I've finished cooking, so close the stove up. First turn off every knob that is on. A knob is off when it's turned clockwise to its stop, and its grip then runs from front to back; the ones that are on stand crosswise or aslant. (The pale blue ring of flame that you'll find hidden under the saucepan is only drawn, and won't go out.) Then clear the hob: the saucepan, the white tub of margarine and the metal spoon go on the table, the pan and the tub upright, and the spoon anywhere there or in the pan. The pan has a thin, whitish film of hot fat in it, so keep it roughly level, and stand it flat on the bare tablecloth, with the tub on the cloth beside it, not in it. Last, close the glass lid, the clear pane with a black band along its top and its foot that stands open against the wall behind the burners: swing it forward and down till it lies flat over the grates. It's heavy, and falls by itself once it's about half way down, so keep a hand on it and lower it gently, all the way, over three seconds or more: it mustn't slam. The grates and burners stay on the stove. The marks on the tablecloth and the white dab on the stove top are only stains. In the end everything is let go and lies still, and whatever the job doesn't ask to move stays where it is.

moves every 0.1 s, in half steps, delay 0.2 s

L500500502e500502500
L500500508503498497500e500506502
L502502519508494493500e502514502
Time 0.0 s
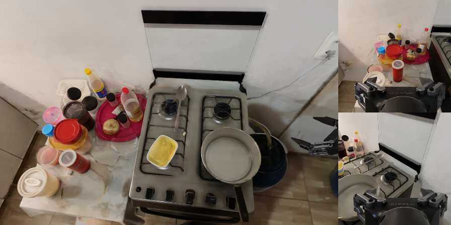C561 R589658327451556567579495561102e626625188 L365660254506558582600500493102e415629122

L504504528510492490500e503522505
L507506534513492488500e503530507
L507508542516490485500e502536511
L510508549518486481500e503540513
L513510554519484478500e505546515
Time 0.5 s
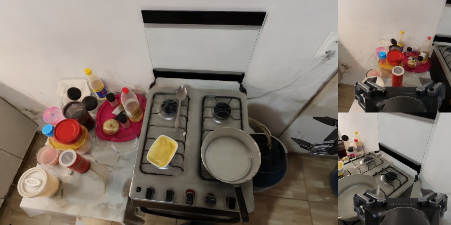C561 R589658327451556567579495561102e626625188 L365661260504550586600493499102e415634123

L518512559518484473500e502550521
L521516564516484471500e498554526
L529522567515486468500e500558531
L538526572514486464500e499560535
L546530573510486461500e500560539
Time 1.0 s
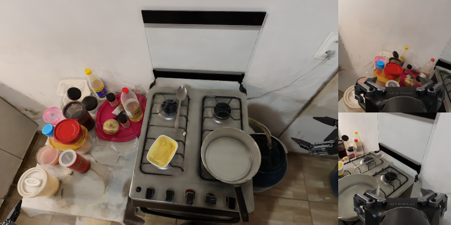C561 R589658327451556567579495561102e626625188 L368664275500535594595470512102e415646128

L559534576507488459500e499562543
L575538578503492458500e496560548
L594542577497496456500e495560554
L610542577493502458500e494560558
L632540573490508459500e495556562
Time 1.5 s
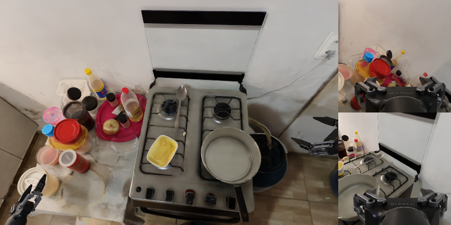C561 R589658327451556567579495561102e626625188 L382674294500531595575437520102e415661139

L647536566488512461500e494552564
L664532556484516462500e494548568
L675526542480522467500e493544572
L687520526480528471500e492540574
L691514508478532477500e490536576
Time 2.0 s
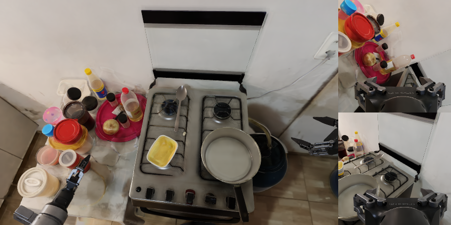C561 R589658327451556567579495561102e626625188 L418685310520540589550418526102e413675156

L688510489477536483500e490532578
L682504471476540487500e490526578
L671502455477542493500e490522576
L656502439480542498500e491516572
L638502427483542503500e490512565
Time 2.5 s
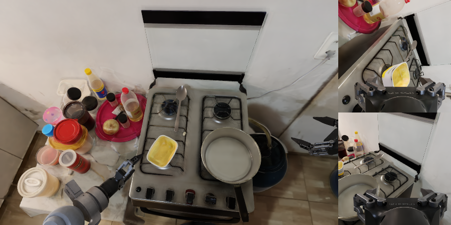C561 R589658327451556567579495561102e626625188 L464689308552553567545416531102e410683174

L617504421484542507500e490508565
L599502419486540509500e492506564
L578504421488538510500e494504556
L563506426490534510500e493500550
L545508432494530511500e493498541
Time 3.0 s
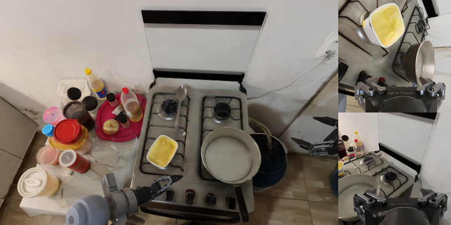C561 R589658327451556567579495561102e626625188 L495691288568564535559423526102e408685191

L533504442494526509500e495498534
L522504454496520507500e496498530
L515502468499514506500e498498520
L509502477499510504500e499500514
L506498493e500500508
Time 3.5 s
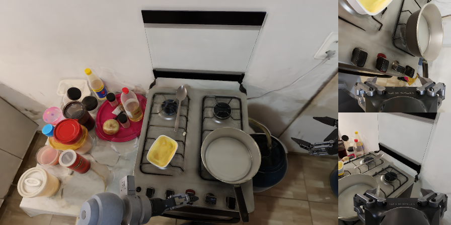C561 R589658327451556567579495561102e626625188 L503694273568572515570430516102e407685200

L502498498
hold
hold
hold
R496500501500500500460 L508510500500500500460
R493502503500502500460 L514520501500500500460
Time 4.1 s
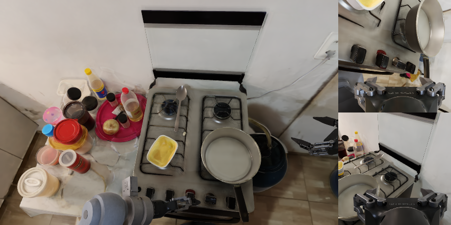C561 R589658327451556567579495561102e626625188 L504694271568573513571431514102e406685201

R489502504498502500460e506468499 L518526500498500500460e476486505
R482504506498502500460e510456502 L516526503498500500460e463478512
R478508506497504497468 L509528504500500502460
R474508507498504500481 L514526503500500500460
R472506508498504500493e509468508 L516526501500500500465e477486511
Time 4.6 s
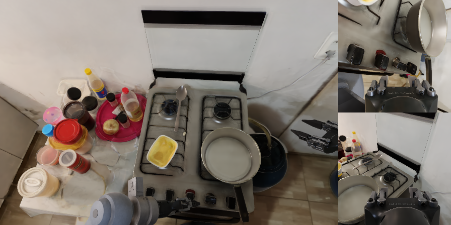C561 R587658329453557568580495559043e627620189 L507698272568572513571431514042e403683202

R472506508498504502500e512458513 L516528501500500500478e465478519
R471510504496502499500 L509530504500500502493
R472508508496504499500 L514528503
R470508508496504499500 L516526503e484486519
R470506508498504500500e510474519 L516526501e472480525
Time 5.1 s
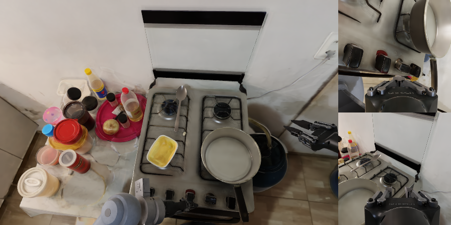C561 R582660331457558569583497555031e629615191 L511705273568572513571431514000e400681204

R472504508e511468517 L511528504
R477508503497502497500 L518526504
R480506506 L520522504e493492523
R478504506498502500500 L520524504e488488528
R485502505 L507518506
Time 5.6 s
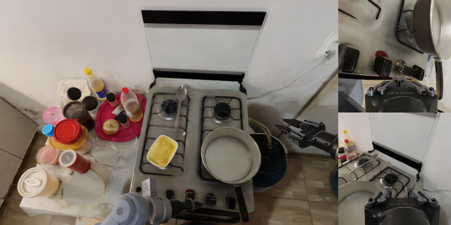C561 R576662333460560569585497552031e631612195 L516710273568572513571431514000e399680207

R478504506498502502500e509484516 L507508506
R476506509498506500500e511482525 L505498513
R470508506496504499500 L503498513e487484532
R468506505496504499500 L501498515e481478533
R471506510 L500496518
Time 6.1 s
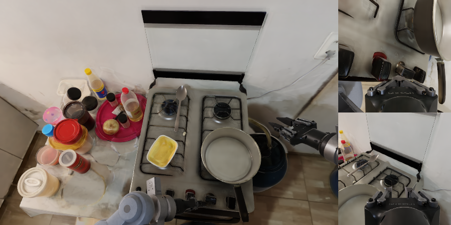C561 R572663336463561570588498548031e634610199 L518713274568573512571431514000e398679211

R470506508498502500500 L501496515
R472508508498504500500e511490533 L501496513
R467506509498504500500e512488537 L503494515e491486525
R470508506496504499500 L503494517e488482528
R472506506496504499500 L503496515
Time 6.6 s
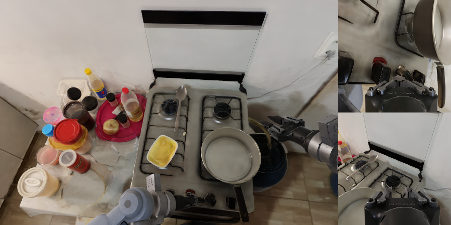C561 R566664338467563570590498544031e636610207 L518713277567573513571431514000e395676216

R470506508498504500500 L505498513
R470506508498504500500 L508498512
R470506508498504502500 L511498506e499492522
R469504510498504500500 L514498503e497490522
R469504510498504500500 L514498501
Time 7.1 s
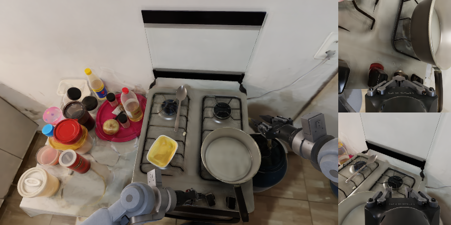C561 R560666341471565570592499539031e639610217 L519712281567573513571431514000e394674221

R467504509498502500500 L511498498
R469506510498504500500 L507500495
R474504507 L506500493
R483502503 L497492493e486486507
R492502500498500502500 L487482493e478478506
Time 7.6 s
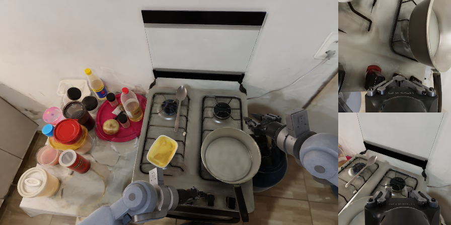C561 R554668343475566570594499534031e640610228 L520712282567573514571431514000e394673224

R496502501 L480476496
R497500503 L480478498
R497500503 L480478500
R497500503500502500500 L480480500
R497500503 L482480498
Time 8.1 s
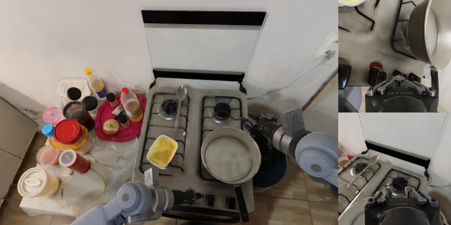C561 R552668344474567570594500535031e640610231 L516708280568573513571431515000e390669224

R496500501 L484482497e481478502
R496500501 L486484499e481478504
L490490498
L496488499500500500532
L498484500500500500532
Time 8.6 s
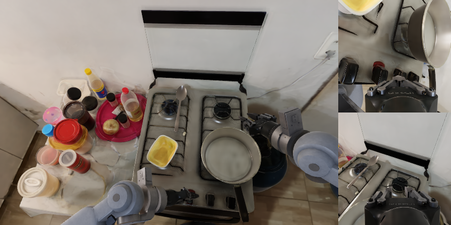C561 R551668344475567570594500534031e640610233 L512704280568573513571431514000e385665223

L495484503502500500525
L496486501500500500508
L496488501
L498488502
L498488502
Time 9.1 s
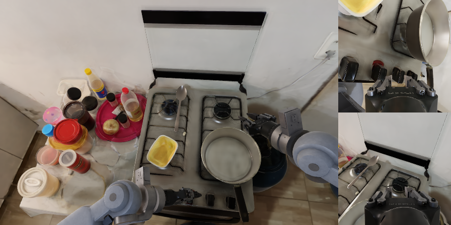C561 R551668344475567570594500534031e640610233 L511701279568573512571431514031e384663224

L498488502e491486504
L496488501e489486504
L496490499
L498490500
L498490502
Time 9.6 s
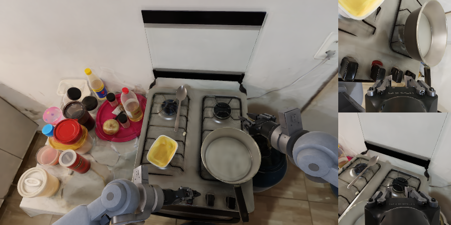C561 R551668344475567570594500534031e640610233 L510699280568573512571431514031e383661225

L498488502
L496488501
L498490502
L498494502
hold
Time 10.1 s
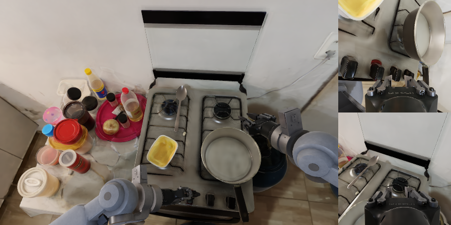C561 R551668344475567570594500534031e640610234 L509697279568573512571431514031e382660225

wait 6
R489502504500504500500 L492496507503502503500
R478506508498506500500 L483492511507504504500
R468508505496504499500 L479490514509506504500
R470508508 L479490514507506506500
R470508508498504500500 L480490516507504506500
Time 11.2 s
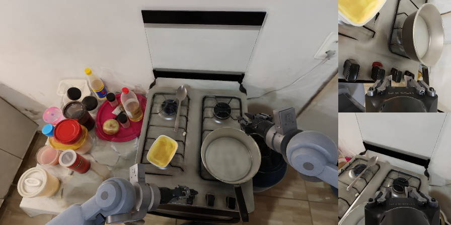C561 R549669345477568570595500530031e640610239 L507695281566574513573432511031e381659225

R474510507496506499500 L478490516509504506500
R472510508498504500500 L477492513509506506500
R478508510498504500500 L481492512507506506500
R478512508497504497500 L483494515507504506500e487474512
R478512510497506497500 L480494516507504506500e483470511
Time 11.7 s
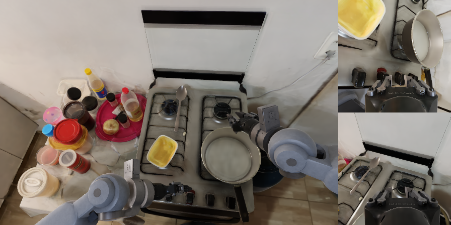C561 R541671347481569570597501526031e638610253 L502692284563576515576435503031e379655226

R474514509 L476496515507506506500
R474514509498504500500 L478496516507506506500
R476514509496506499500 L478496518507504506500
R474514509496506499500 L477494520507504506500
R475512511498506500500e472484555 L477494520507504508500e486464509
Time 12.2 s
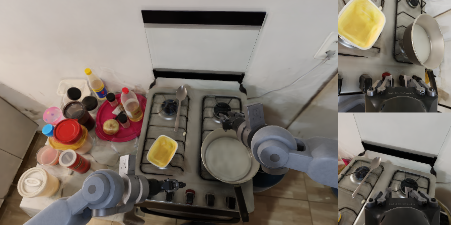C561 R535673349485571569598500521031e634609267 L497691288561577517579439496031e376649228

R478512510496504499500e473482547 L480494518507504506500e483460511
R479508512498504498500 L478498516507504506500
R477508513498506500500 L476502515507506508500
R475514511496506499500 L480500518507506506500
R477514513498506500500 L477500520507504506500e487468505
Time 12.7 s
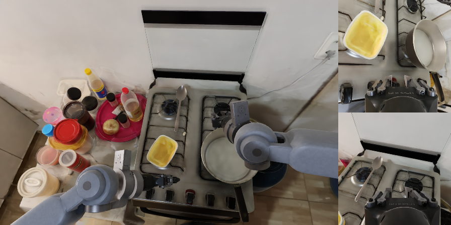C561 R529676351488572568599500517031e627607280 L492689292558579520582444488031e373643229

R475512513498506500500 L477498522507504506500e485460505
R475514511496506499500 L475498519509506508500
R475512513 L478500518507506508500
R479510512498504500500e468484534 L480500516505504505500
R479512512498506500500e464480535 L479500520507504506500e489464504
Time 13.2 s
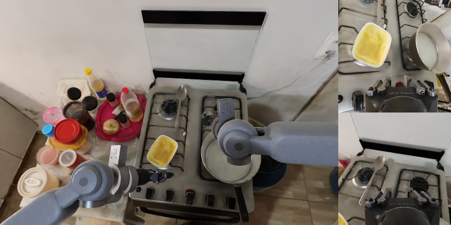C561 R523679354492574567599500511031e619606291 L486688296554581523584449481031e371637229

R478510516498506498500 L479500520507504506500e487456503
R477512513498506500500 L477502520507504506500
R477512513498506500500 L477504520507506506500
R477514511496506499500 L477504520507506508500
R474514515498506500500e459486530 L475504521507504508500
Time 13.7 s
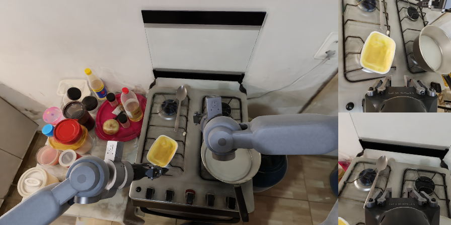C561 R517682357496576565600500506031e610603299 L482687301552581525585454474031e369630230

R476514515498506500500e457482530 L477504520507504508500
R479510514 L478504516507504506500
R480510516498506500500 L480504516507504506500e495456505
R479514514498508500500 L480506518505504507500e496456507
R477514513498506500500e458486524 L479506522507506508500
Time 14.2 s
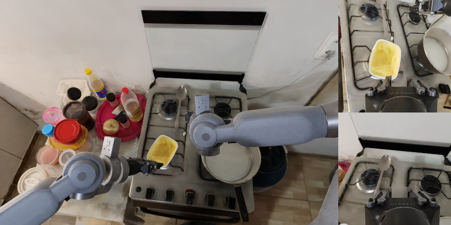C561 R511685359499577564600500502031e600601306 L477687305549582529586460467031e368621231

R477516513496506499500e459480522 L479506522507506506500
R478510518 L477506520507504506500
R476512517498506500500 L477506522507504508500
R479516514498506500500 L480508518505506507500e502464509
R479514514498506500500e462488514 L482506519505506505500e503464507
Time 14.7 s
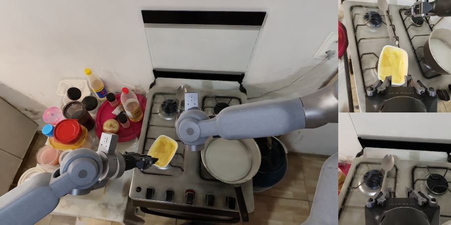C561 R506688362503579562600499496031e591599311 L472687311546582532586467461031e367613232

R481514510e465484513 L482506519505502505500
R484508515500504500500 L484508517505502505500
R487508514 L486506516505504505500
R487510512498504500500 L487508512503504505500e504462509
R486510507 L490508510503502505500e506454511
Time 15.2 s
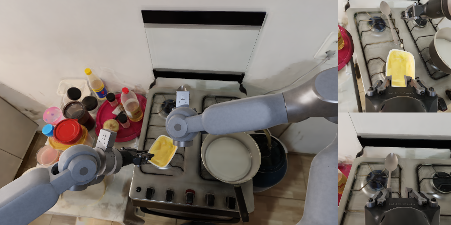C561 R501691365506580560600499492031e582598315 L468688315544583535586473456031e367608233

R488508508498504500500 L485506513505502505500
R491508506e478494506 L490506510
R490508508500504502500e481494504 L490506510502502502500e507468508
R492506509 L490506508e508458510
R492504509 L488504510503502505500
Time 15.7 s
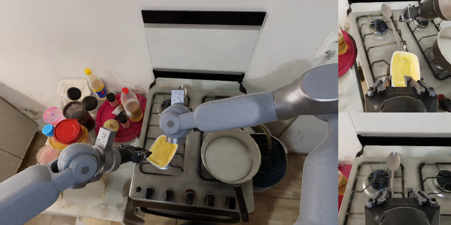C561 R498694366507581559599499489031e578598316 L467689318543583536585476453031e368602234

R493506505498502500500 L490506508
R493508505 L492506507502502502500e509468508
R491508504 L492506509e512458511
R491508504498502500500 L490504508503502503500
R491508504 L490504508
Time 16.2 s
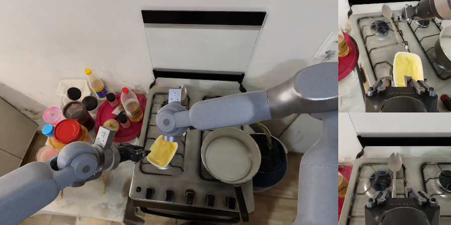C561 R496694368508581558599498488031e575598317 L465689320542583537585478452031e370594236

R491506506500502500500 L492506507502502502500e510472508
R493508505498504500500 L490506508503502505500e514462511
R491506504 L490504508
R495504505 L493504503
R498504502 L495504503
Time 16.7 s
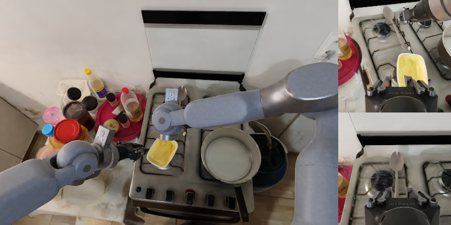C561 R494696368510581557599498486031e572599318 L464690321541582539584481450031e372588238

L496504501e507484504
L496502501e507484504
hold
hold
hold
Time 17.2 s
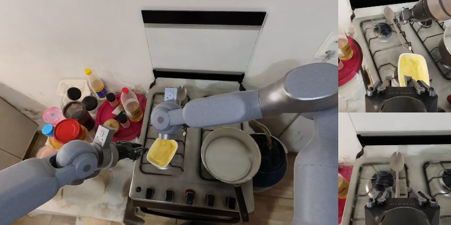C561 R494696369510581557599498485031e571599318 L463690322541583539584482450031e373586238

hold
hold
hold
hold
hold
R501506504 L507510504
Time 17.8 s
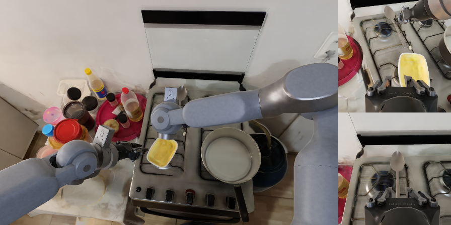C561 R494696369510582557599498485031e571600318 L463690322541583539584482450031e373586239

R502514511 L512520509
R503518513 L512528509
R506520511 L510526510e518492528
R506516509 L509520508e519486525
R506518511 L509520508
R503518513 L510524508
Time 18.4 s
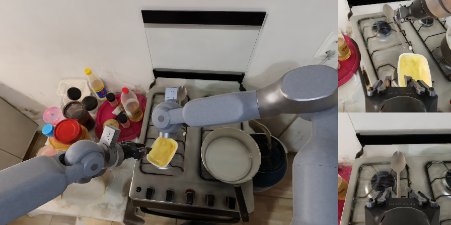C561 R494700371510582557599498485031e571601319 L466695324541583539584482449031e376586244

R506520511 L512528509
R506520511 L512526509
R506518509 L509520508
R505520513 L505512507
R505522515 L505508507
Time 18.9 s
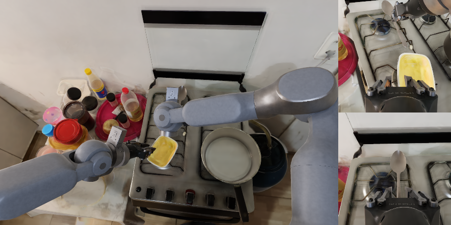C561 R494704374510582557599498485031e570604319 L469701326541583539584482450031e379587249

R507526516 L505508507e510496512
R506520511 L505506505e508494510
R506516509 L502506502
R504514511 L502506502
R504512509 L502504500
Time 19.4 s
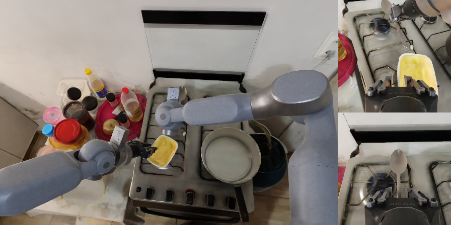C561 R495709377510582557599498485031e569606319 L470703327541583539584482449031e381588252

R505510505 L500502500
R503506503500500500470 L500502500500500500469
R502504500500500500470 L500502500500500500469
R504500501500500500481 L500502500500500500479
R504500501500500500492
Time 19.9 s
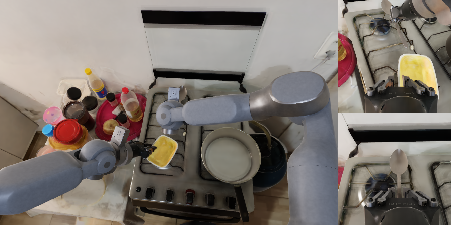C561 R495711379510582557599498485014e568607319 L470704327541583539584482449012e381588252

R504500501500500498492
R504500501500500498492
R502488500 L500488500
R502476500 L500476500
R500468500 L502466500
R498464502 L504464501
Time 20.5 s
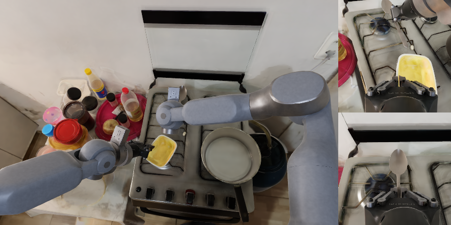C561 R496710379510582557599498486009e569607319 L469703327540583539585482450003e381587252

R498466502 L504464499
R498464502 L502464498
R500466500 L504464499
R498464502 L504466501
R498476502 L504478501e505478495
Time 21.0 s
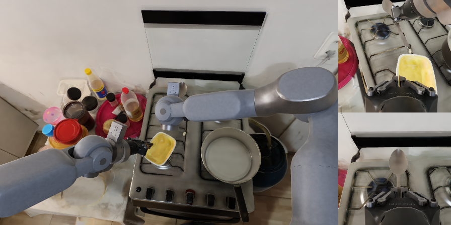C561 R496702379510582557599497486009e570603319 L469695327540583539585482450003e381583249

R498488502 L502488500e506484499
L503496497
L505496497
L504496499
L502496500
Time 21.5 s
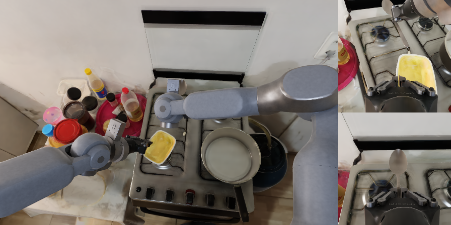C561 R496699379510581557599498486009e571601318 L469692327540583539585482450003e381580248

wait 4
L495500505e498500498
L479500520502500498497e497500495
L450502542505500497497e494500491
L418504558505500497497e489500485
L392506563504500499497e487500483
L373510557504500501497e488500481
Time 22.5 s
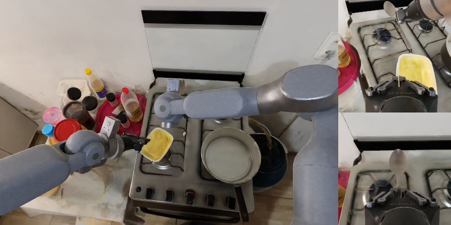C561 R495699379510581557599498486009e571601318 L465692331544581539583481448003e380580247

L362512544503502503497e486502479
L356512531501502504497e486502479
L359512517497502505497e490500481
L374510504497502505497e491500484
L398508499497500505497e493500486
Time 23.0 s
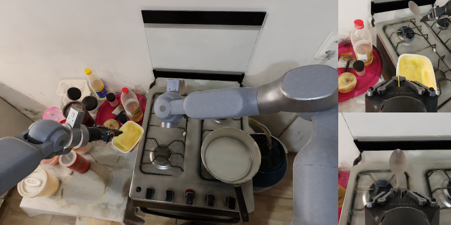C561 R495699379510581557599498486009e571601318 L435695340545581538580481444003e377581242

L435506498e495500493
L471502500e498500498
L489500502
L496500501
L496500501
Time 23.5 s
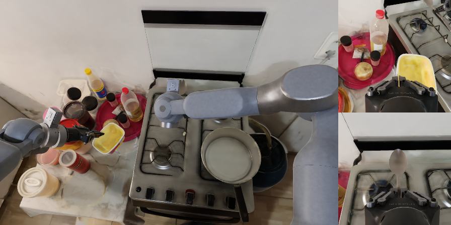C561 R495699379510581557599498486009e571601318 L419696340544582536581482444003e376581240

L496500501
L496500501
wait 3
L495522503e505508515
L488578508496498499497e517528547
L482646508494496499497e532560580
L476690505e545590597
L479694502e552604593
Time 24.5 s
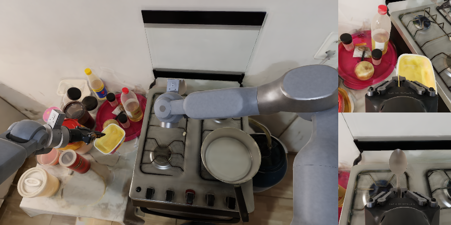C561 R495699379510581557599498486009e571601318 L417706342544582536581481444003e378585246

L488662497502502502497e550598574
L492602498e534568542
L494542501e513528515
L497506505
L501498504
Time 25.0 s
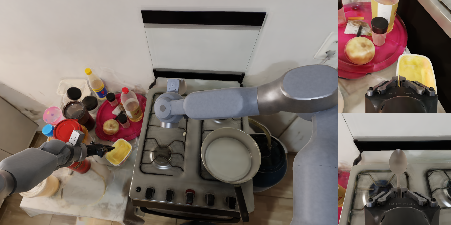C561 R495699379510581557599498486009e571601318 L415743341544583535581481444003e388604263

hold
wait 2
R498496502502498500492e502496498
R494484509506490499492e503480497
R492468517511478496492e506458493
R494454519514468493492e509436488
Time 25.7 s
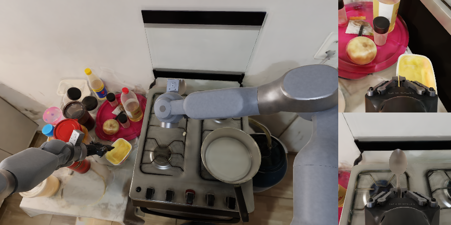C561 R495698379509581558599498487009e571599318 L415743342543583536581482444003e389605264

R497446516515460489492e512420480
R505444505516454485492e516406473
R519448490512452482492e521396461
R539456471505452478492e525390448
R563466456499454475492e530388435
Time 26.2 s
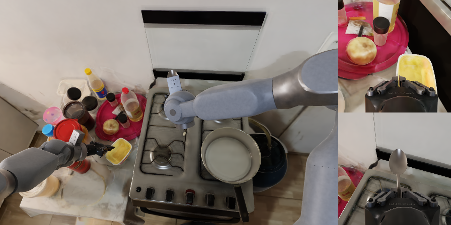C561 R493686382493574567597490521009e574582313 L415743342544583536581482444003e389605264

R587476439493458476492e535390424
R609488419485464474492e537396412
R625494402479472475492e539406404
R631498385474480480492e540418398
R630500370471488484492e541430394
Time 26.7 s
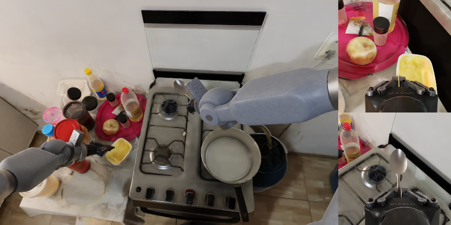C561 R511680366484581557578475558009e582556295 L415743342544583536581482444003e389605264

R622502360468492489492e541442394
R604502357467496493492e538456400
R587500363470502498492e536468408
R561500376473502500492e530478418
R545500393477502501492e524486434
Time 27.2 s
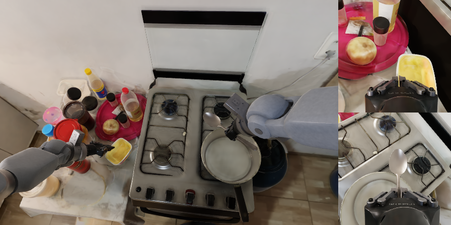C561 R539681332488595530569486571009e592540271 L415743342544583536581482444003e389605264

R529498420483504503492e519492451
R514498454489502502492e510496472
R506500483e504498491
R503500497
hold
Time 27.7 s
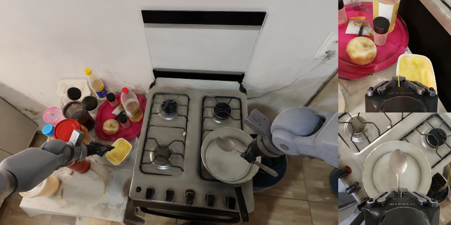C561 R547681311488598516570498571009e597537258 L415743342544583536581482444003e389605264

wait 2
R502514498 L500504500
R500526498 L500506500
R501532496e465494538 L500508498
R501532496e459492538 L500508500
R507532495 L500510500
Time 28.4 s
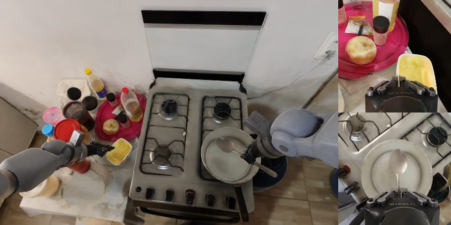C561 R547683311487598516570498571009e596538260 L415744342544583536581482444003e389606264

R503532497 L500508500
R500532500 L500508500
R500532500 L500508500
R500530502e492514535 L500508500
R500530502e492516535 L500508500
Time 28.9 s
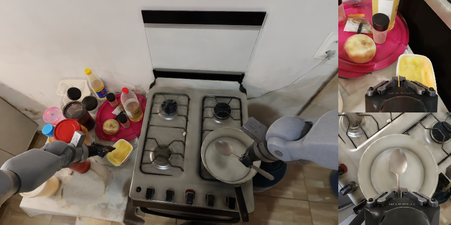C561 R548691311488598515570498571009e592539269 L415746341544583536581482444003e389608264

R502530502 L500508502
R500530502 L500508502
R500526502 L498508502
R500522502 L498508500
R500514502 L498508500
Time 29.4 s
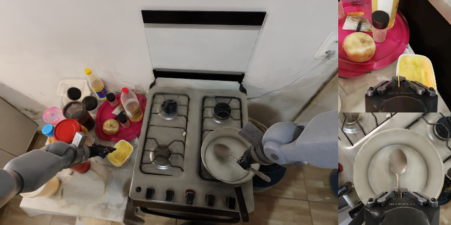C561 R548698311488598515570498571009e592543276 L416748341544583536581482444003e390609265

R500510502 L500508500
R499506504500500500522 L500506500502502500521
R499502504500500500522 L500502500500502500521
R499500504500500500518 L498502500500500502517
R500500502500500500506 L496502499500500502505
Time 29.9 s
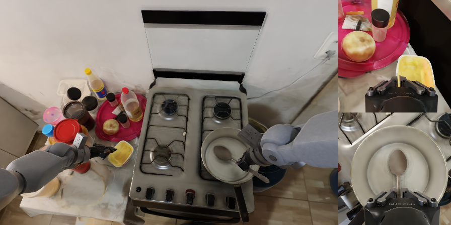C561 R548701311488598515570498571018e592545279 L416749342544582536580482443012e390611265

L499502496
L499502496
L497502497
L498502498
R500488500 L495494495
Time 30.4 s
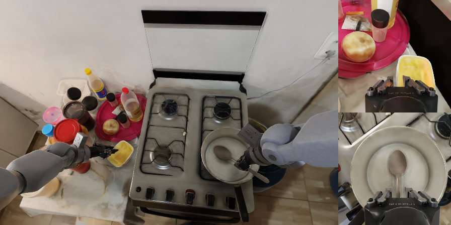C561 R548701311488598515570498571030e592545279 L416749342544582536580482443023e390611265

R500476500 L490486492
R502470500 L488482489
R502470498 L490484488
R502470498 L492484488
R502468500 L492482490
R502468500 L492482490
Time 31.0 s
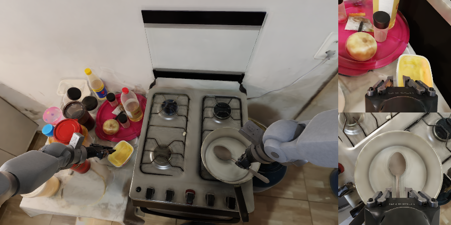C561 R547695311487598515570498571030e591542274 L413746340544583536580482443023e388607263

R502474500 L494486491
R503478503 L500482492498500500512
R505478505 L506476493498500500512
R506476509 L509472494500500500509
R507474514e478478477 L508474491
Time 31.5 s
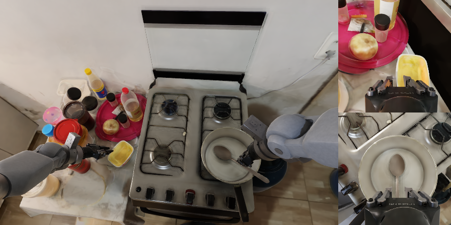C561 R548689311487598514570499571030e591537267 L412741339543583536580482443029e387603261

R507474514e472476478 L508474491
R507474514 L508472493
R506478511 L508476493
R506478511 L508478493
R508476512e474482480 L508476493
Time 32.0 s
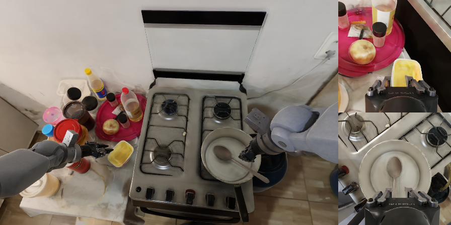C561 R548683313487598514570499572030e587533262 L414734338543583536581482443035e386596259

R507474514e465478480 L508472493
R509474514 L508472493
R507474514 L508474493
R507474514 L508474493
R508478512e468484485 L508478493
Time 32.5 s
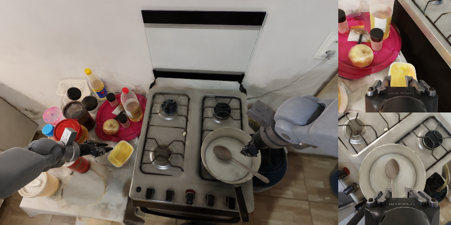C561 R549677315487598514570499571030e582530258 L416727337543583536580482443035e385590257

R508478512e465484484 L508476493
R510478512 L508474493
R507476514 L507472495
R507474514 L508474493
R508474512 L508474493
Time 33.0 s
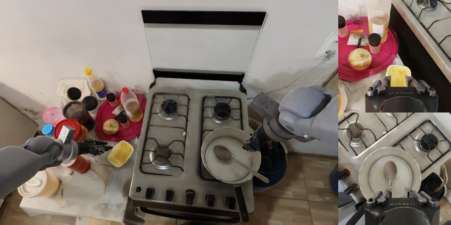C561 R550672318487598514570499571030e578528254 L417720336543583536580482443035e385585255

R508474512e481490482 L508472493
R508478512e479490485 L507476495
R508486510 L503488497
R505494505
hold
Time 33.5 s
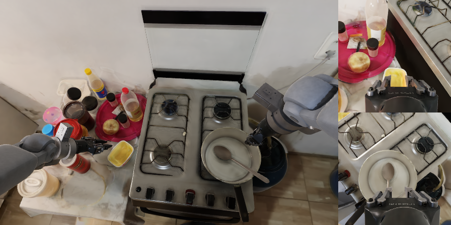C561 R551667320487598514570499571030e575526251 L419714335543583536580483443035e384580252

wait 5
R496498509502500502500e504502501
R484492535507496508500e514506513
R466482573511490515500e529514529
R453472606516486522500e541524546
R448458636523484527500e551534556
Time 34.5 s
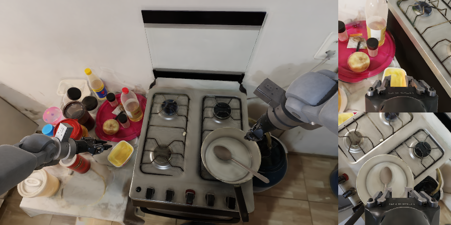C561 R549665325484597518569498573030e577527252 L419714335543583536580482443035e384580252

R452448655528482531500e558544562
R462438666530482533500e565554567
R482434670532484533500e570566566
R509430670534486532500e571574562
R539434662535490530500e572580556
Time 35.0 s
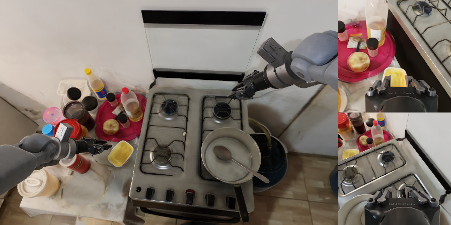C561 R538652361456584533556497583030e591537265 L419714335543583536580482443035e384580252

R570442650534494524500e570584548
R599454630533498519500e566586537
R620466609530502515500e560584525
R633484586525504507500e554578518
R629494565522506505500e545570510
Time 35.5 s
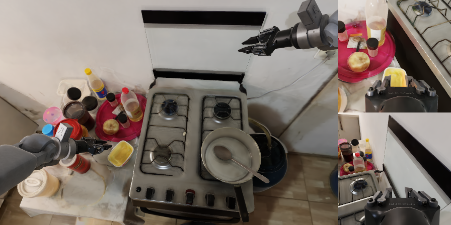C561 R552637396437560550550483585030e607557277 L419714335543583536580482443035e384580252

R617502546518506504500e536558504
R594506528512506501500e526544502
R558506515506504499500e516526499
R521500507e506510499
hold
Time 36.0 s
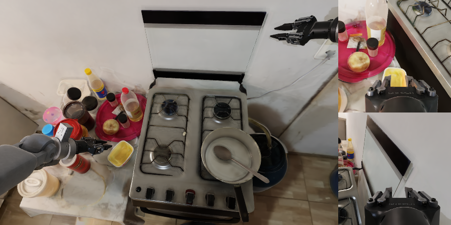C561 R580636409438550560554471579030e617571279 L419714335543583536580482443035e384579252

hold
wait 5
L506490499
L511478498500498500500
L513472499500496500500
L513474495
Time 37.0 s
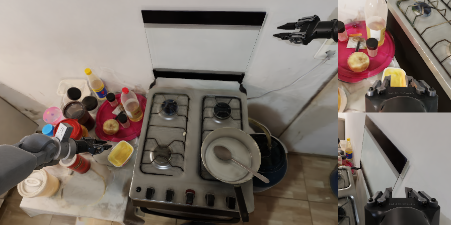C561 R582636409438549561554471579030e617572279 L419713335543583536581482444035e384578251

L513474495498496500500
L513474497
L513474497498498500500
L513474497498496500500
L508482500
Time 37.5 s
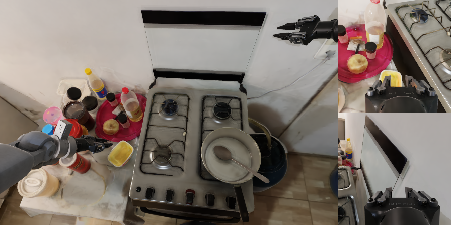C561 R582636409438549561554471579030e617572279 L422706334542583536583481447035e385573248

L515486497
L520484494500496500500
L524478493500494500500
L526478493498496500500
L526480493498496500500
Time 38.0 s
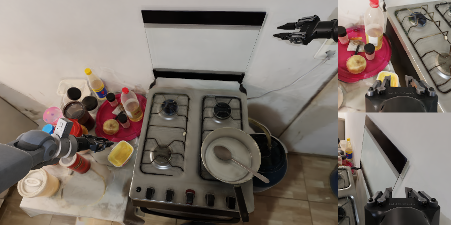C561 R582636409438549561554471579030e617572279 L425701333541584537585481450035e385569246

L526480495
L526480491498496500500
L526480493
L517486497
L508494500
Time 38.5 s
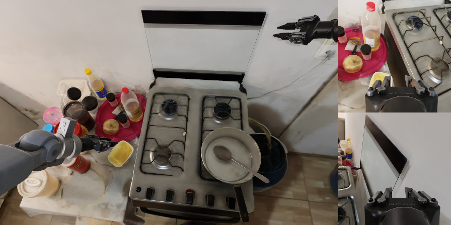C561 R582636409438549561554471579030e617572279 L431696331539584537587480454035e386565244

hold
hold
L505500503500498500500e502500502
L518500512502498500500e503504507
L537502520504498501500e503510513
L556502524506498499500e506514522
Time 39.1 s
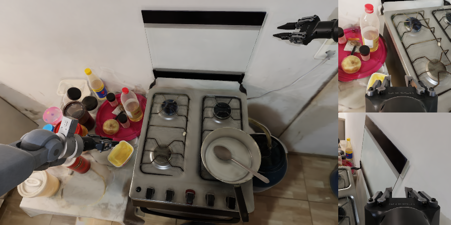C561 R582636409438549561554471579030e617572279 L433695331539584538587480455035e387565244

L574502528508496500500e507520526
L587502531508494500500e507526532
L602500528507494497500e510530537
L610496523507492495500e512534539
L615494518507490495500e512540539
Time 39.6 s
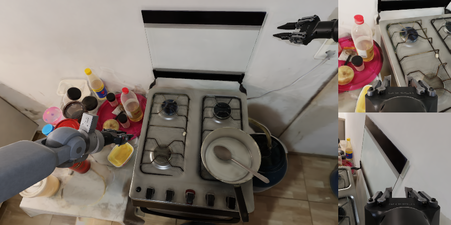C561 R582636409438549561554471579030e617572279 L448695339536582545590483459035e388569250

L618492505503490495500e512544541
L618490493501490494500e514548540
L614486483499488496500e516550540
L611484471495486495500e518554541
L604480461493486494500e519554537
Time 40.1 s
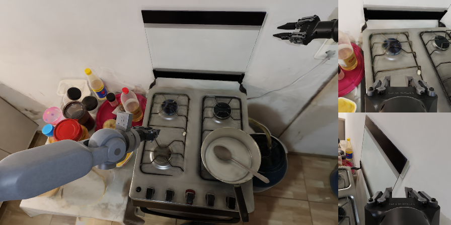C561 R582636409438549561554471579030e617572279 L475694341532579552593482469035e391580259

L592482450491488496500e518556532
L582480442489488496500e518556530
L570478439488490497500e517554526
L559476437488492499500e518550522
L548476437486492497500e516546520
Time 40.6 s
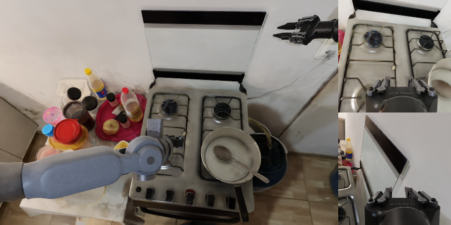C561 R582636409438549561554471579030e617572279 L497690330527583549596479483035e396593268

L539478441488494497500e513542515
L529480449490496500500e514538513
L521482458490496500500e512532511
L515486470494496499500e509522508
L510492482496498499500e505514505
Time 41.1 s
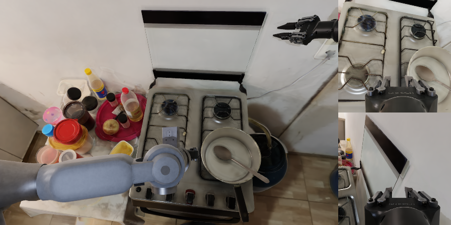C561 R582636409438549561554471579030e617572279 L506684315524588541597478492035e399604272

L506498491e503506503
hold
hold
hold
hold
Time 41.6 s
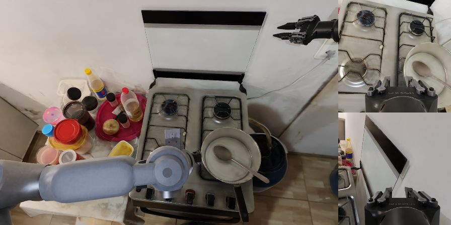C561 R582636409438549561554471579030e617572279 L508683312523589539597477493035e401606273

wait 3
L509508504
L517516508
L516522510
L516522512
L516522514e518532510
L516522514e517534508
L516522512
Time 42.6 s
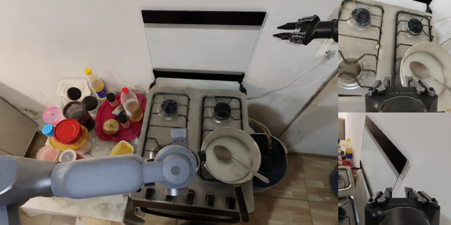C561 R582636409438549561554471579030e617572279 L512687314524589538597477493035e404609275

L512514509
L506518509
L503522513
L503528515
L503528513e508528502
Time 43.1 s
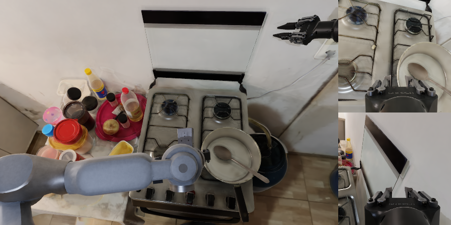C561 R582636409438549561554471579030e617572279 L515692316524589538597477493035e408614277

L504528511e508530500
L504526511
L505526515
L503528513
L502522511
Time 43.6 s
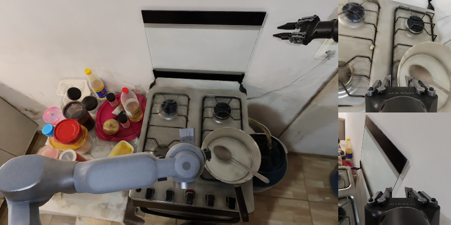C561 R582636409438549561554471579030e617572279 L517698319524589538597477493035e410619278

L500518508
L501514506
L499510504
L499504504502500500465e500514498
L497502503502500500465e500512498
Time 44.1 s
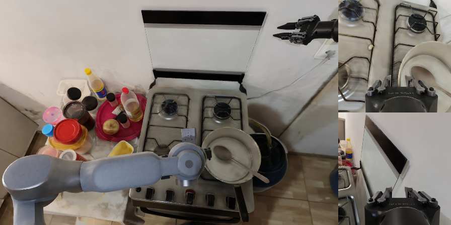C561 R582636409438549561554471579030e617572279 L518702321524589538597477494035e411622278

L498502500500500500475
L498500502500500502495
hold
hold
hold
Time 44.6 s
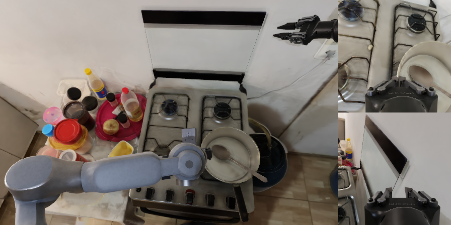C561 R582636409438549561554471579030e617572279 L518703321524589539597477493004e411623278

L498490502
L498478502
L500468502
L506462501
L508460502
L508460500
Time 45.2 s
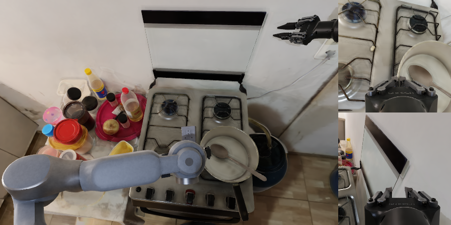C561 R582636409438549561554471579030e617572279 L517700321522590538598479494004e411621278

L508460502
L508460500
L508472502
L508486502
L508492500
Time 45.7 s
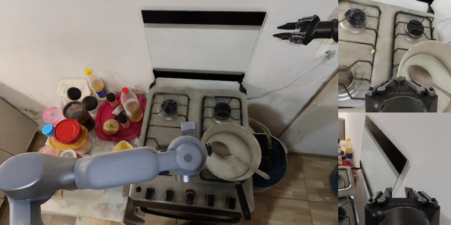C561 R582636409438549561554471579030e617572279 L517692321522590538598479494004e411618278

L508492500
L508492500
L508492500
L506494499
L504496499
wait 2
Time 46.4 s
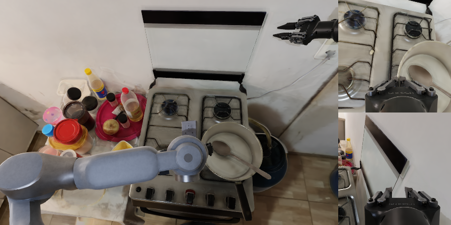C561 R582636409438549561554471579030e617572279 L518691321523589538597478493004e411617278

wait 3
L493500505e493500496
L475500513500498498496e478502489
L448504524502494498496e458502479
L422506532502492498496e442502467
L399510534502490500496e426502453
L374512536502486500496e415500439
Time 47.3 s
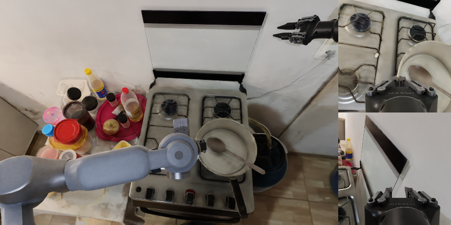C561 R582636409438549561554471579030e617572279 L511691325524589540597476496004e404617274

L357514529502486500496e406500423
L336514520502486500496e402498405
L327514508502484500496e401496389
L317514494502482500496e408494376
L313516474500482500496e417492362
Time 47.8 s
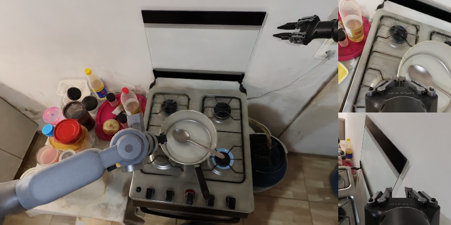C561 R582636409438549561554471579030e617572279 L475693333519587545597475507004e382617255

L313514458498482502496e429490352
L318512441498482502496e443488347
L326510426500480502496e459486340
L339510412498480502496e475484339
L355510402496482501496e490484345
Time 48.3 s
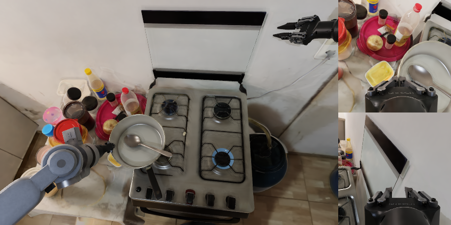C561 R582636409438549561554471579030e617572279 L427695324510587549594476524004e364614219

L371508397496484499496e503482351
L388506394496484499496e516482360
L407504398496484499496e524484376
L424502404496486499496e529484394
L440500416496490499496e529486410
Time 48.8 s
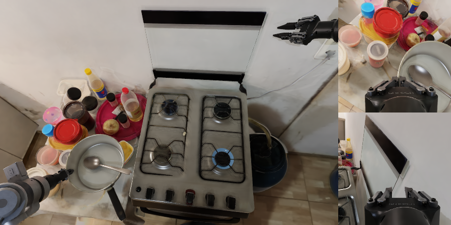C561 R582636409438549561554471579030e617572279 L392696300502588548589476539004e363610181

L456502429496492499496e527490430
L472502449496494499496e521492451
L486504468e512496472
L497504485e506498489
L499504494
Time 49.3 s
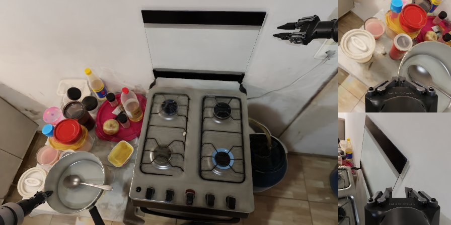C561 R582636409438549561554471579030e617572279 L380695283499589546585477547004e369607162

L501504496
L501504496
L501502496
L501502496
L499502496
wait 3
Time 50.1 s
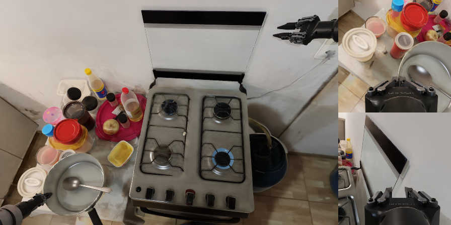C561 R582636409438549561554471579030e617572279 L379696282499589545585477547004e370607162

hold
L499522504500496500496e496500511
L499574514499492496496e482502537
L496640518497492493496e471508569
L491684504497494497496e467516589
L491694484497500503496e472522592
L496668471497506505496e480524582
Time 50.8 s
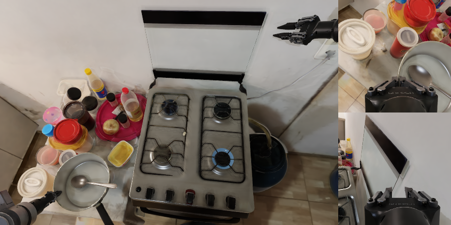C561 R582636409438549561554471579030e617572279 L380714286500589546583474550004e366608170

L498610471497506505496e488516555
L492542488e495506523
L495506503
L497498505
L497498505
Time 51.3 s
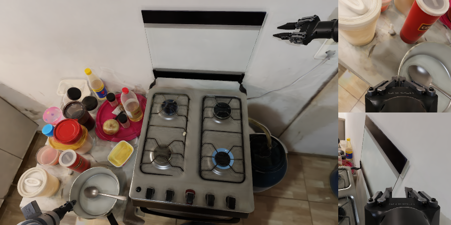C561 R582636409438549561554471579030e617572279 L380743281499590544585478548004e362611184

L497498505
L497498505
L499498504
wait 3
L500512500
L500522500
L499532494
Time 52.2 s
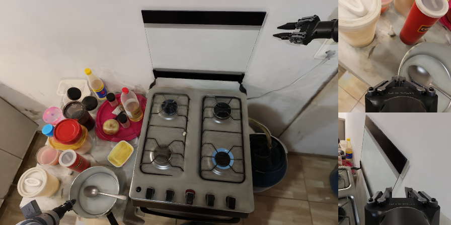C561 R582636409438549561554471579030e617572279 L379743282498589545585478547004e362612185

L497532493
L499524496
L499516494
L499512494
L499512494
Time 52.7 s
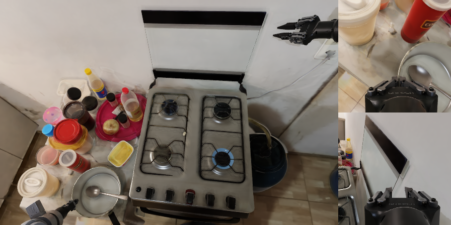C561 R582636409438549561554471579030e617572279 L379748282498589545585478547004e362613189

L499510494498500500524
L500508492498500500524
L500506492498500500519
L500506492498500500506
L498508491
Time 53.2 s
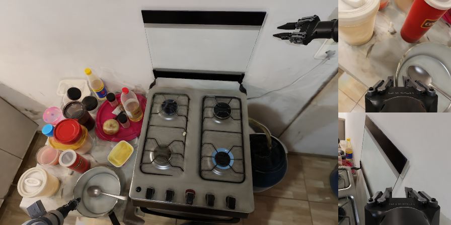C561 R582636409438549561554471579030e617572279 L380749283499589546585477547024e362614190

L498508491
L500506492
L501492488
L501480484
L503472488
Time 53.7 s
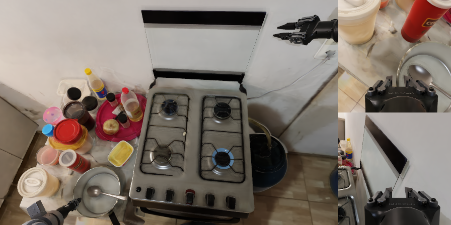C561 R582636409438549561554471579030e617572279 L379749282499589545585477547027e362614189

L506470493
L504470491
L502472490
L504472491
L503480497
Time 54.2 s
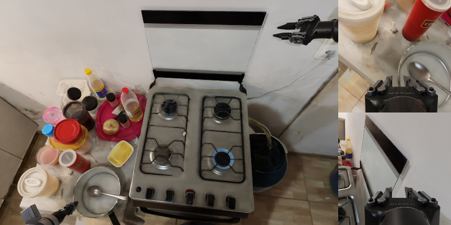C561 R582636409438549561554471579030e617572279 L379744278499589545585478547027e363611182

L503480495
L502474492
L502470490
L504470491
L504470491
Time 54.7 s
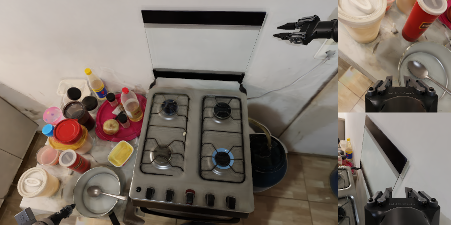C561 R582636409438549561554471579030e617572279 L379738275499589545585478547027e364609176

L504470491
L504470493
L503480497
L502492500
hold
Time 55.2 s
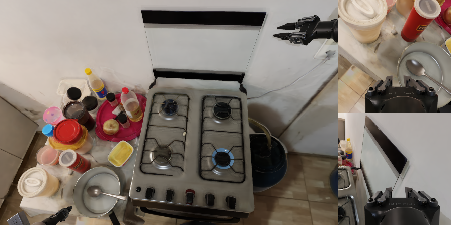C561 R582636409438549561554471579030e617572280 L380732272499589545585477547027e366607169

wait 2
R490508508
R480516516
R468524526
R467524530
R475520523
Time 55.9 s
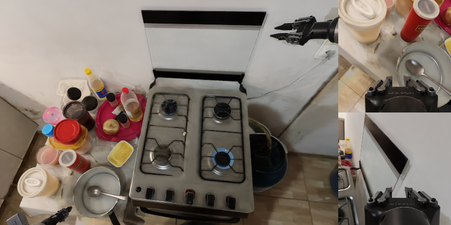C561 R579638411438549561554471579030e616573282 L380731272499589545585477547027e367607168

R478516518
R478512516
R479510514
R485506511
R486502507
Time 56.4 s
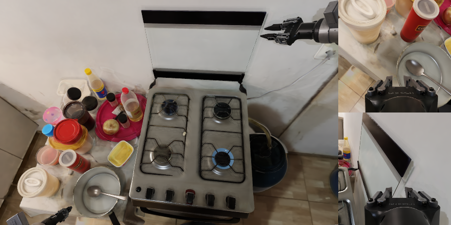C561 R573642416438549561554471579030e612574287 L380731272499589545585477547027e367607168

R487500505
R485498505
R485498505
R485496505
R487496505
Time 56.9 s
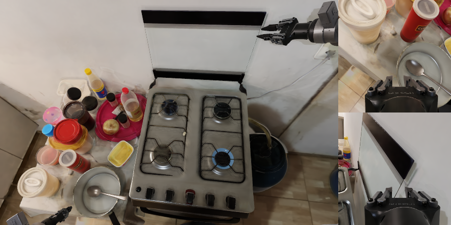C561 R571643417438550560554471579030e611574289 L380731272499589545585477547027e367607168

R487496503
R491496504
R493494503
R495494503
R495494503
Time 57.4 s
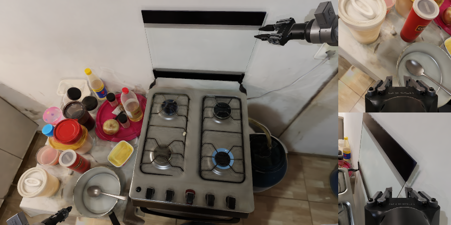C561 R569644417438550560554471579030e610574289 L380731272499589545585477547027e367607168

R495494503
R495494503
R497494503
R498496502
R500496502
R500496502
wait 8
R497496495502498500490
R496494489502494500490
R491492476502488500493
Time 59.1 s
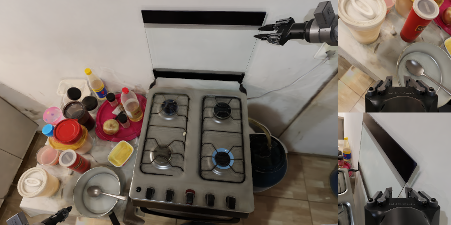C561 R568643418438550561554471579029e610574289 L380731272499589545585477547027e367607168

R484494462502482500500
R482494449502478498490
R480496440502474498490
R478498430500470498489
R476502423501468496493
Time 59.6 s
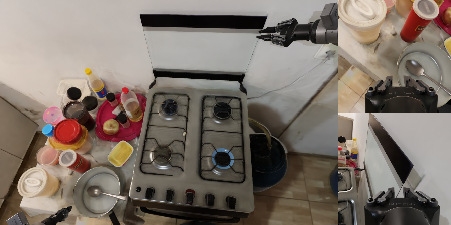C561 R568641412433548556545467583018e613574287 L380731272499589545585477547027e367607168

R475506417503468495500
R476512411503470495500
R481512437500480498500
R483518437501484496500
R485524425506482493500
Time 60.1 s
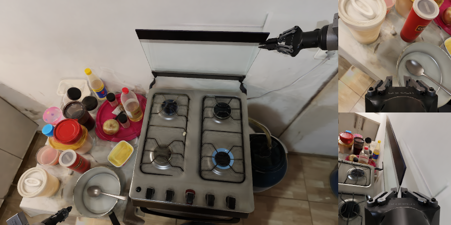C561 R565640396424549542524461589009e617573280 L380731272499589545585477547027e367607168

R487522436503484495500e533516460
R487526436507490495500e547528445
R489528428515494497500
R487526436510494500500
R488530434511496498500
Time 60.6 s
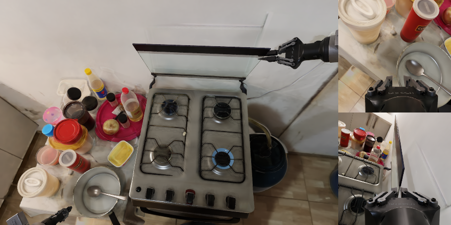C561 R563642383423550540513452587008e624575270 L380731272499589545585477547027e367607168

R491534428517498496500e537524422
R487532436511496498500e529526441
R484534439512496501500
R489536436521498498500
R491540439511498496500
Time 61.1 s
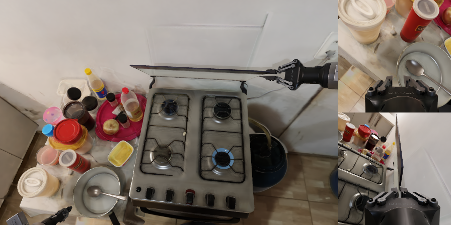C561 R562647370423544546512439578008e632579254 L380731272499589545585477547027e367607168

R489546436509498496500e508500463
R491544437519498498500e509506457
R489538447512498501500
R489544447509498498500
R491544445519500496500
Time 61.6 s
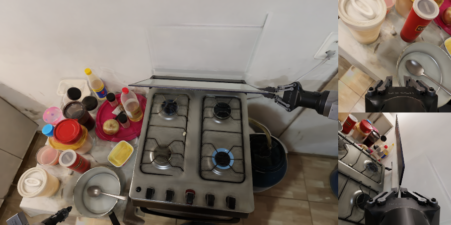C561 R560654357424537553510426566007e633576245 L380731272499589545585477547027e367607168

R492540451513498499500e507512479
R490548451511498498500e510520484
R491546455521500498500
R493544458510500500500
R491548457510500500500
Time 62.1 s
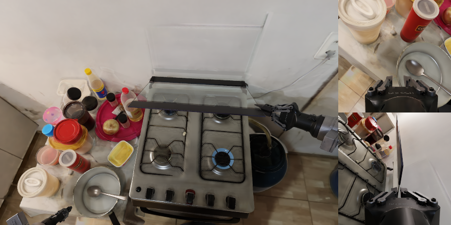C561 R559663347424530558507415553007e634577240 L380731272499589545585477547027e367607168

R492548459521500498500
R491544463511500498500
R493548466511500498500
R493548468523500499500
R493566458519500498500
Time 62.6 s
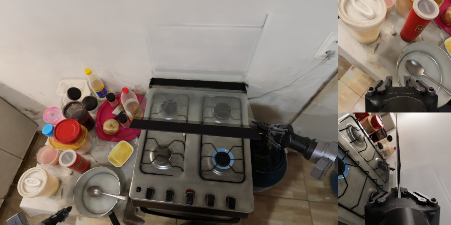C561 R558673337425523562506409541008e636582242 L380731272499589545585477547027e367607168

R494568460517500497500
R495562466519500498500
R496562471517500497500
R495556476515500497500
R496550479515500499500
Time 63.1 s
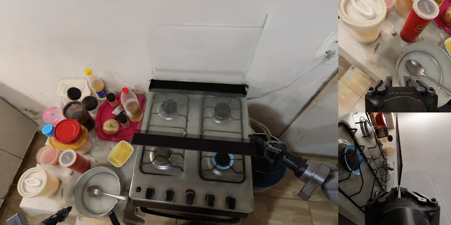C561 R556686329425511565504402521008e637594250 L380731272499589545585477547027e367607168

R497544483513500499500
R497544485511498498500
R499536487511498498500
R498532489511500498500
R498528491509500498500
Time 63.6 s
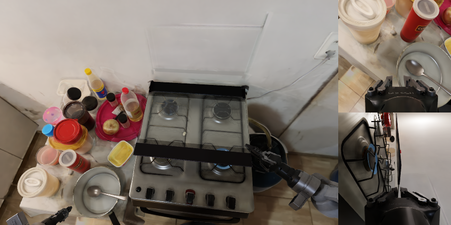C561 R556697325425504566502400509008e637607256 L380731272499589545585477547027e367607168

R498526491506500499500
R499522494508500500500
R499522494506500499500
R499514496
R499510496504500499500
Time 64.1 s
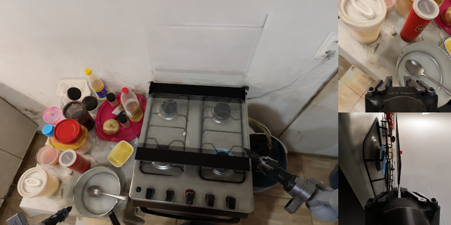C561 R556703323425500567501400502008e636615259 L380731272499589545585477547027e367607168

R499510496
R499510496
R498508498504500501500
R498508498
R499512496504500499500
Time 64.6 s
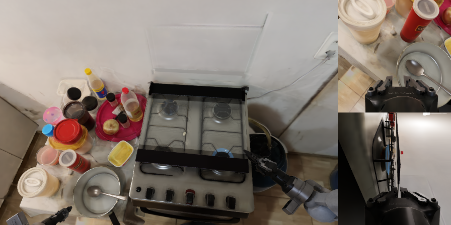C561 R556706323425499567501400499008e635618260 L380731272499589545585477547027e367607168

R499508496
R499508496
R499508496
R499506496
R497506495
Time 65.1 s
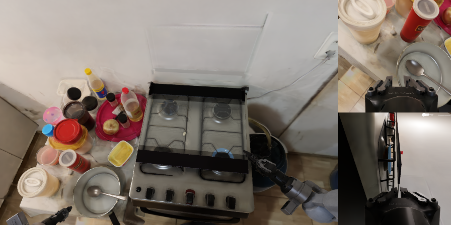C561 R556707323426496567501400496008e635621261 L380731272499589545585477547027e367607168

R497506495
R497506495
R497506495
R498504498
hold
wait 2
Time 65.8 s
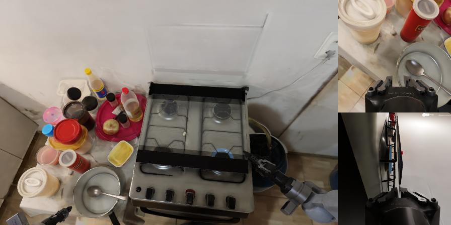C561 R556708323426497567501400496007e635621261 L380731272499589545585477547027e367607168

R500500498500498500509
R500500498500498500509
R502500500502500500507
hold
hold
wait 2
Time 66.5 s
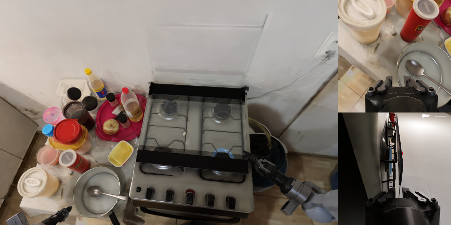C561 R555708322425496566501400496016e635622261 L380731272499589545585477547027e367607168

R506500499
R511500498
R523502499
R533500497
R543494491
R546484485
R548468476
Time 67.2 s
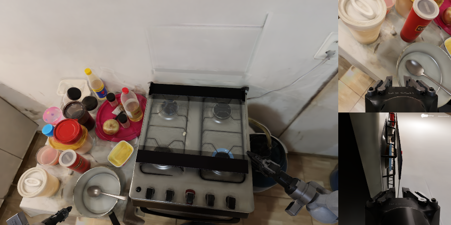C561 R560707322425496566502400495016e635620261 L380731272499589545585477547027e367607168

R548456467
R533460468
R522470476
R507484487
R501496496
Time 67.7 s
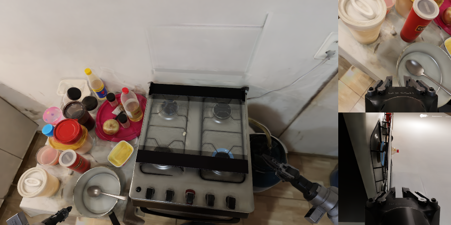C561 R571699316425496566501400495016e637611258 L380731272499589545585477547027e367607168

R496498499
hold
hold
hold
hold
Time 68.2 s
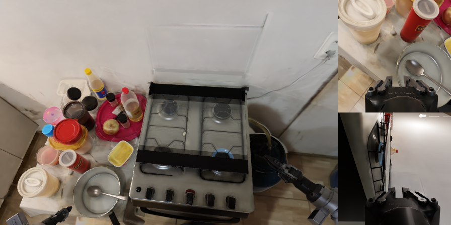C561 R572698315425496566501400496016e637609257 L380731272499589545585477547027e367607168

hold
hold
hold
hold
hold
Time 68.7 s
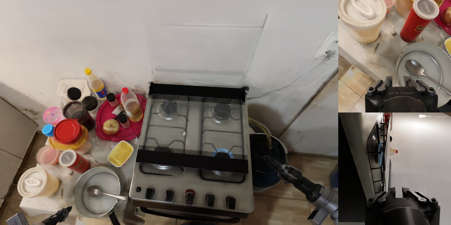C561 R572698315425496566501400496016e637609257 L380731272499589545585477547027e367607168

hold
hold
hold
hold
hold
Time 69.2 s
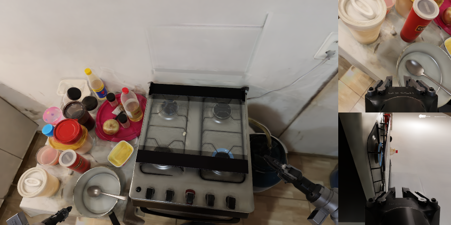C561 R572698315425496566501400496016e637609257 L380731272499589545585477547027e367607168

done
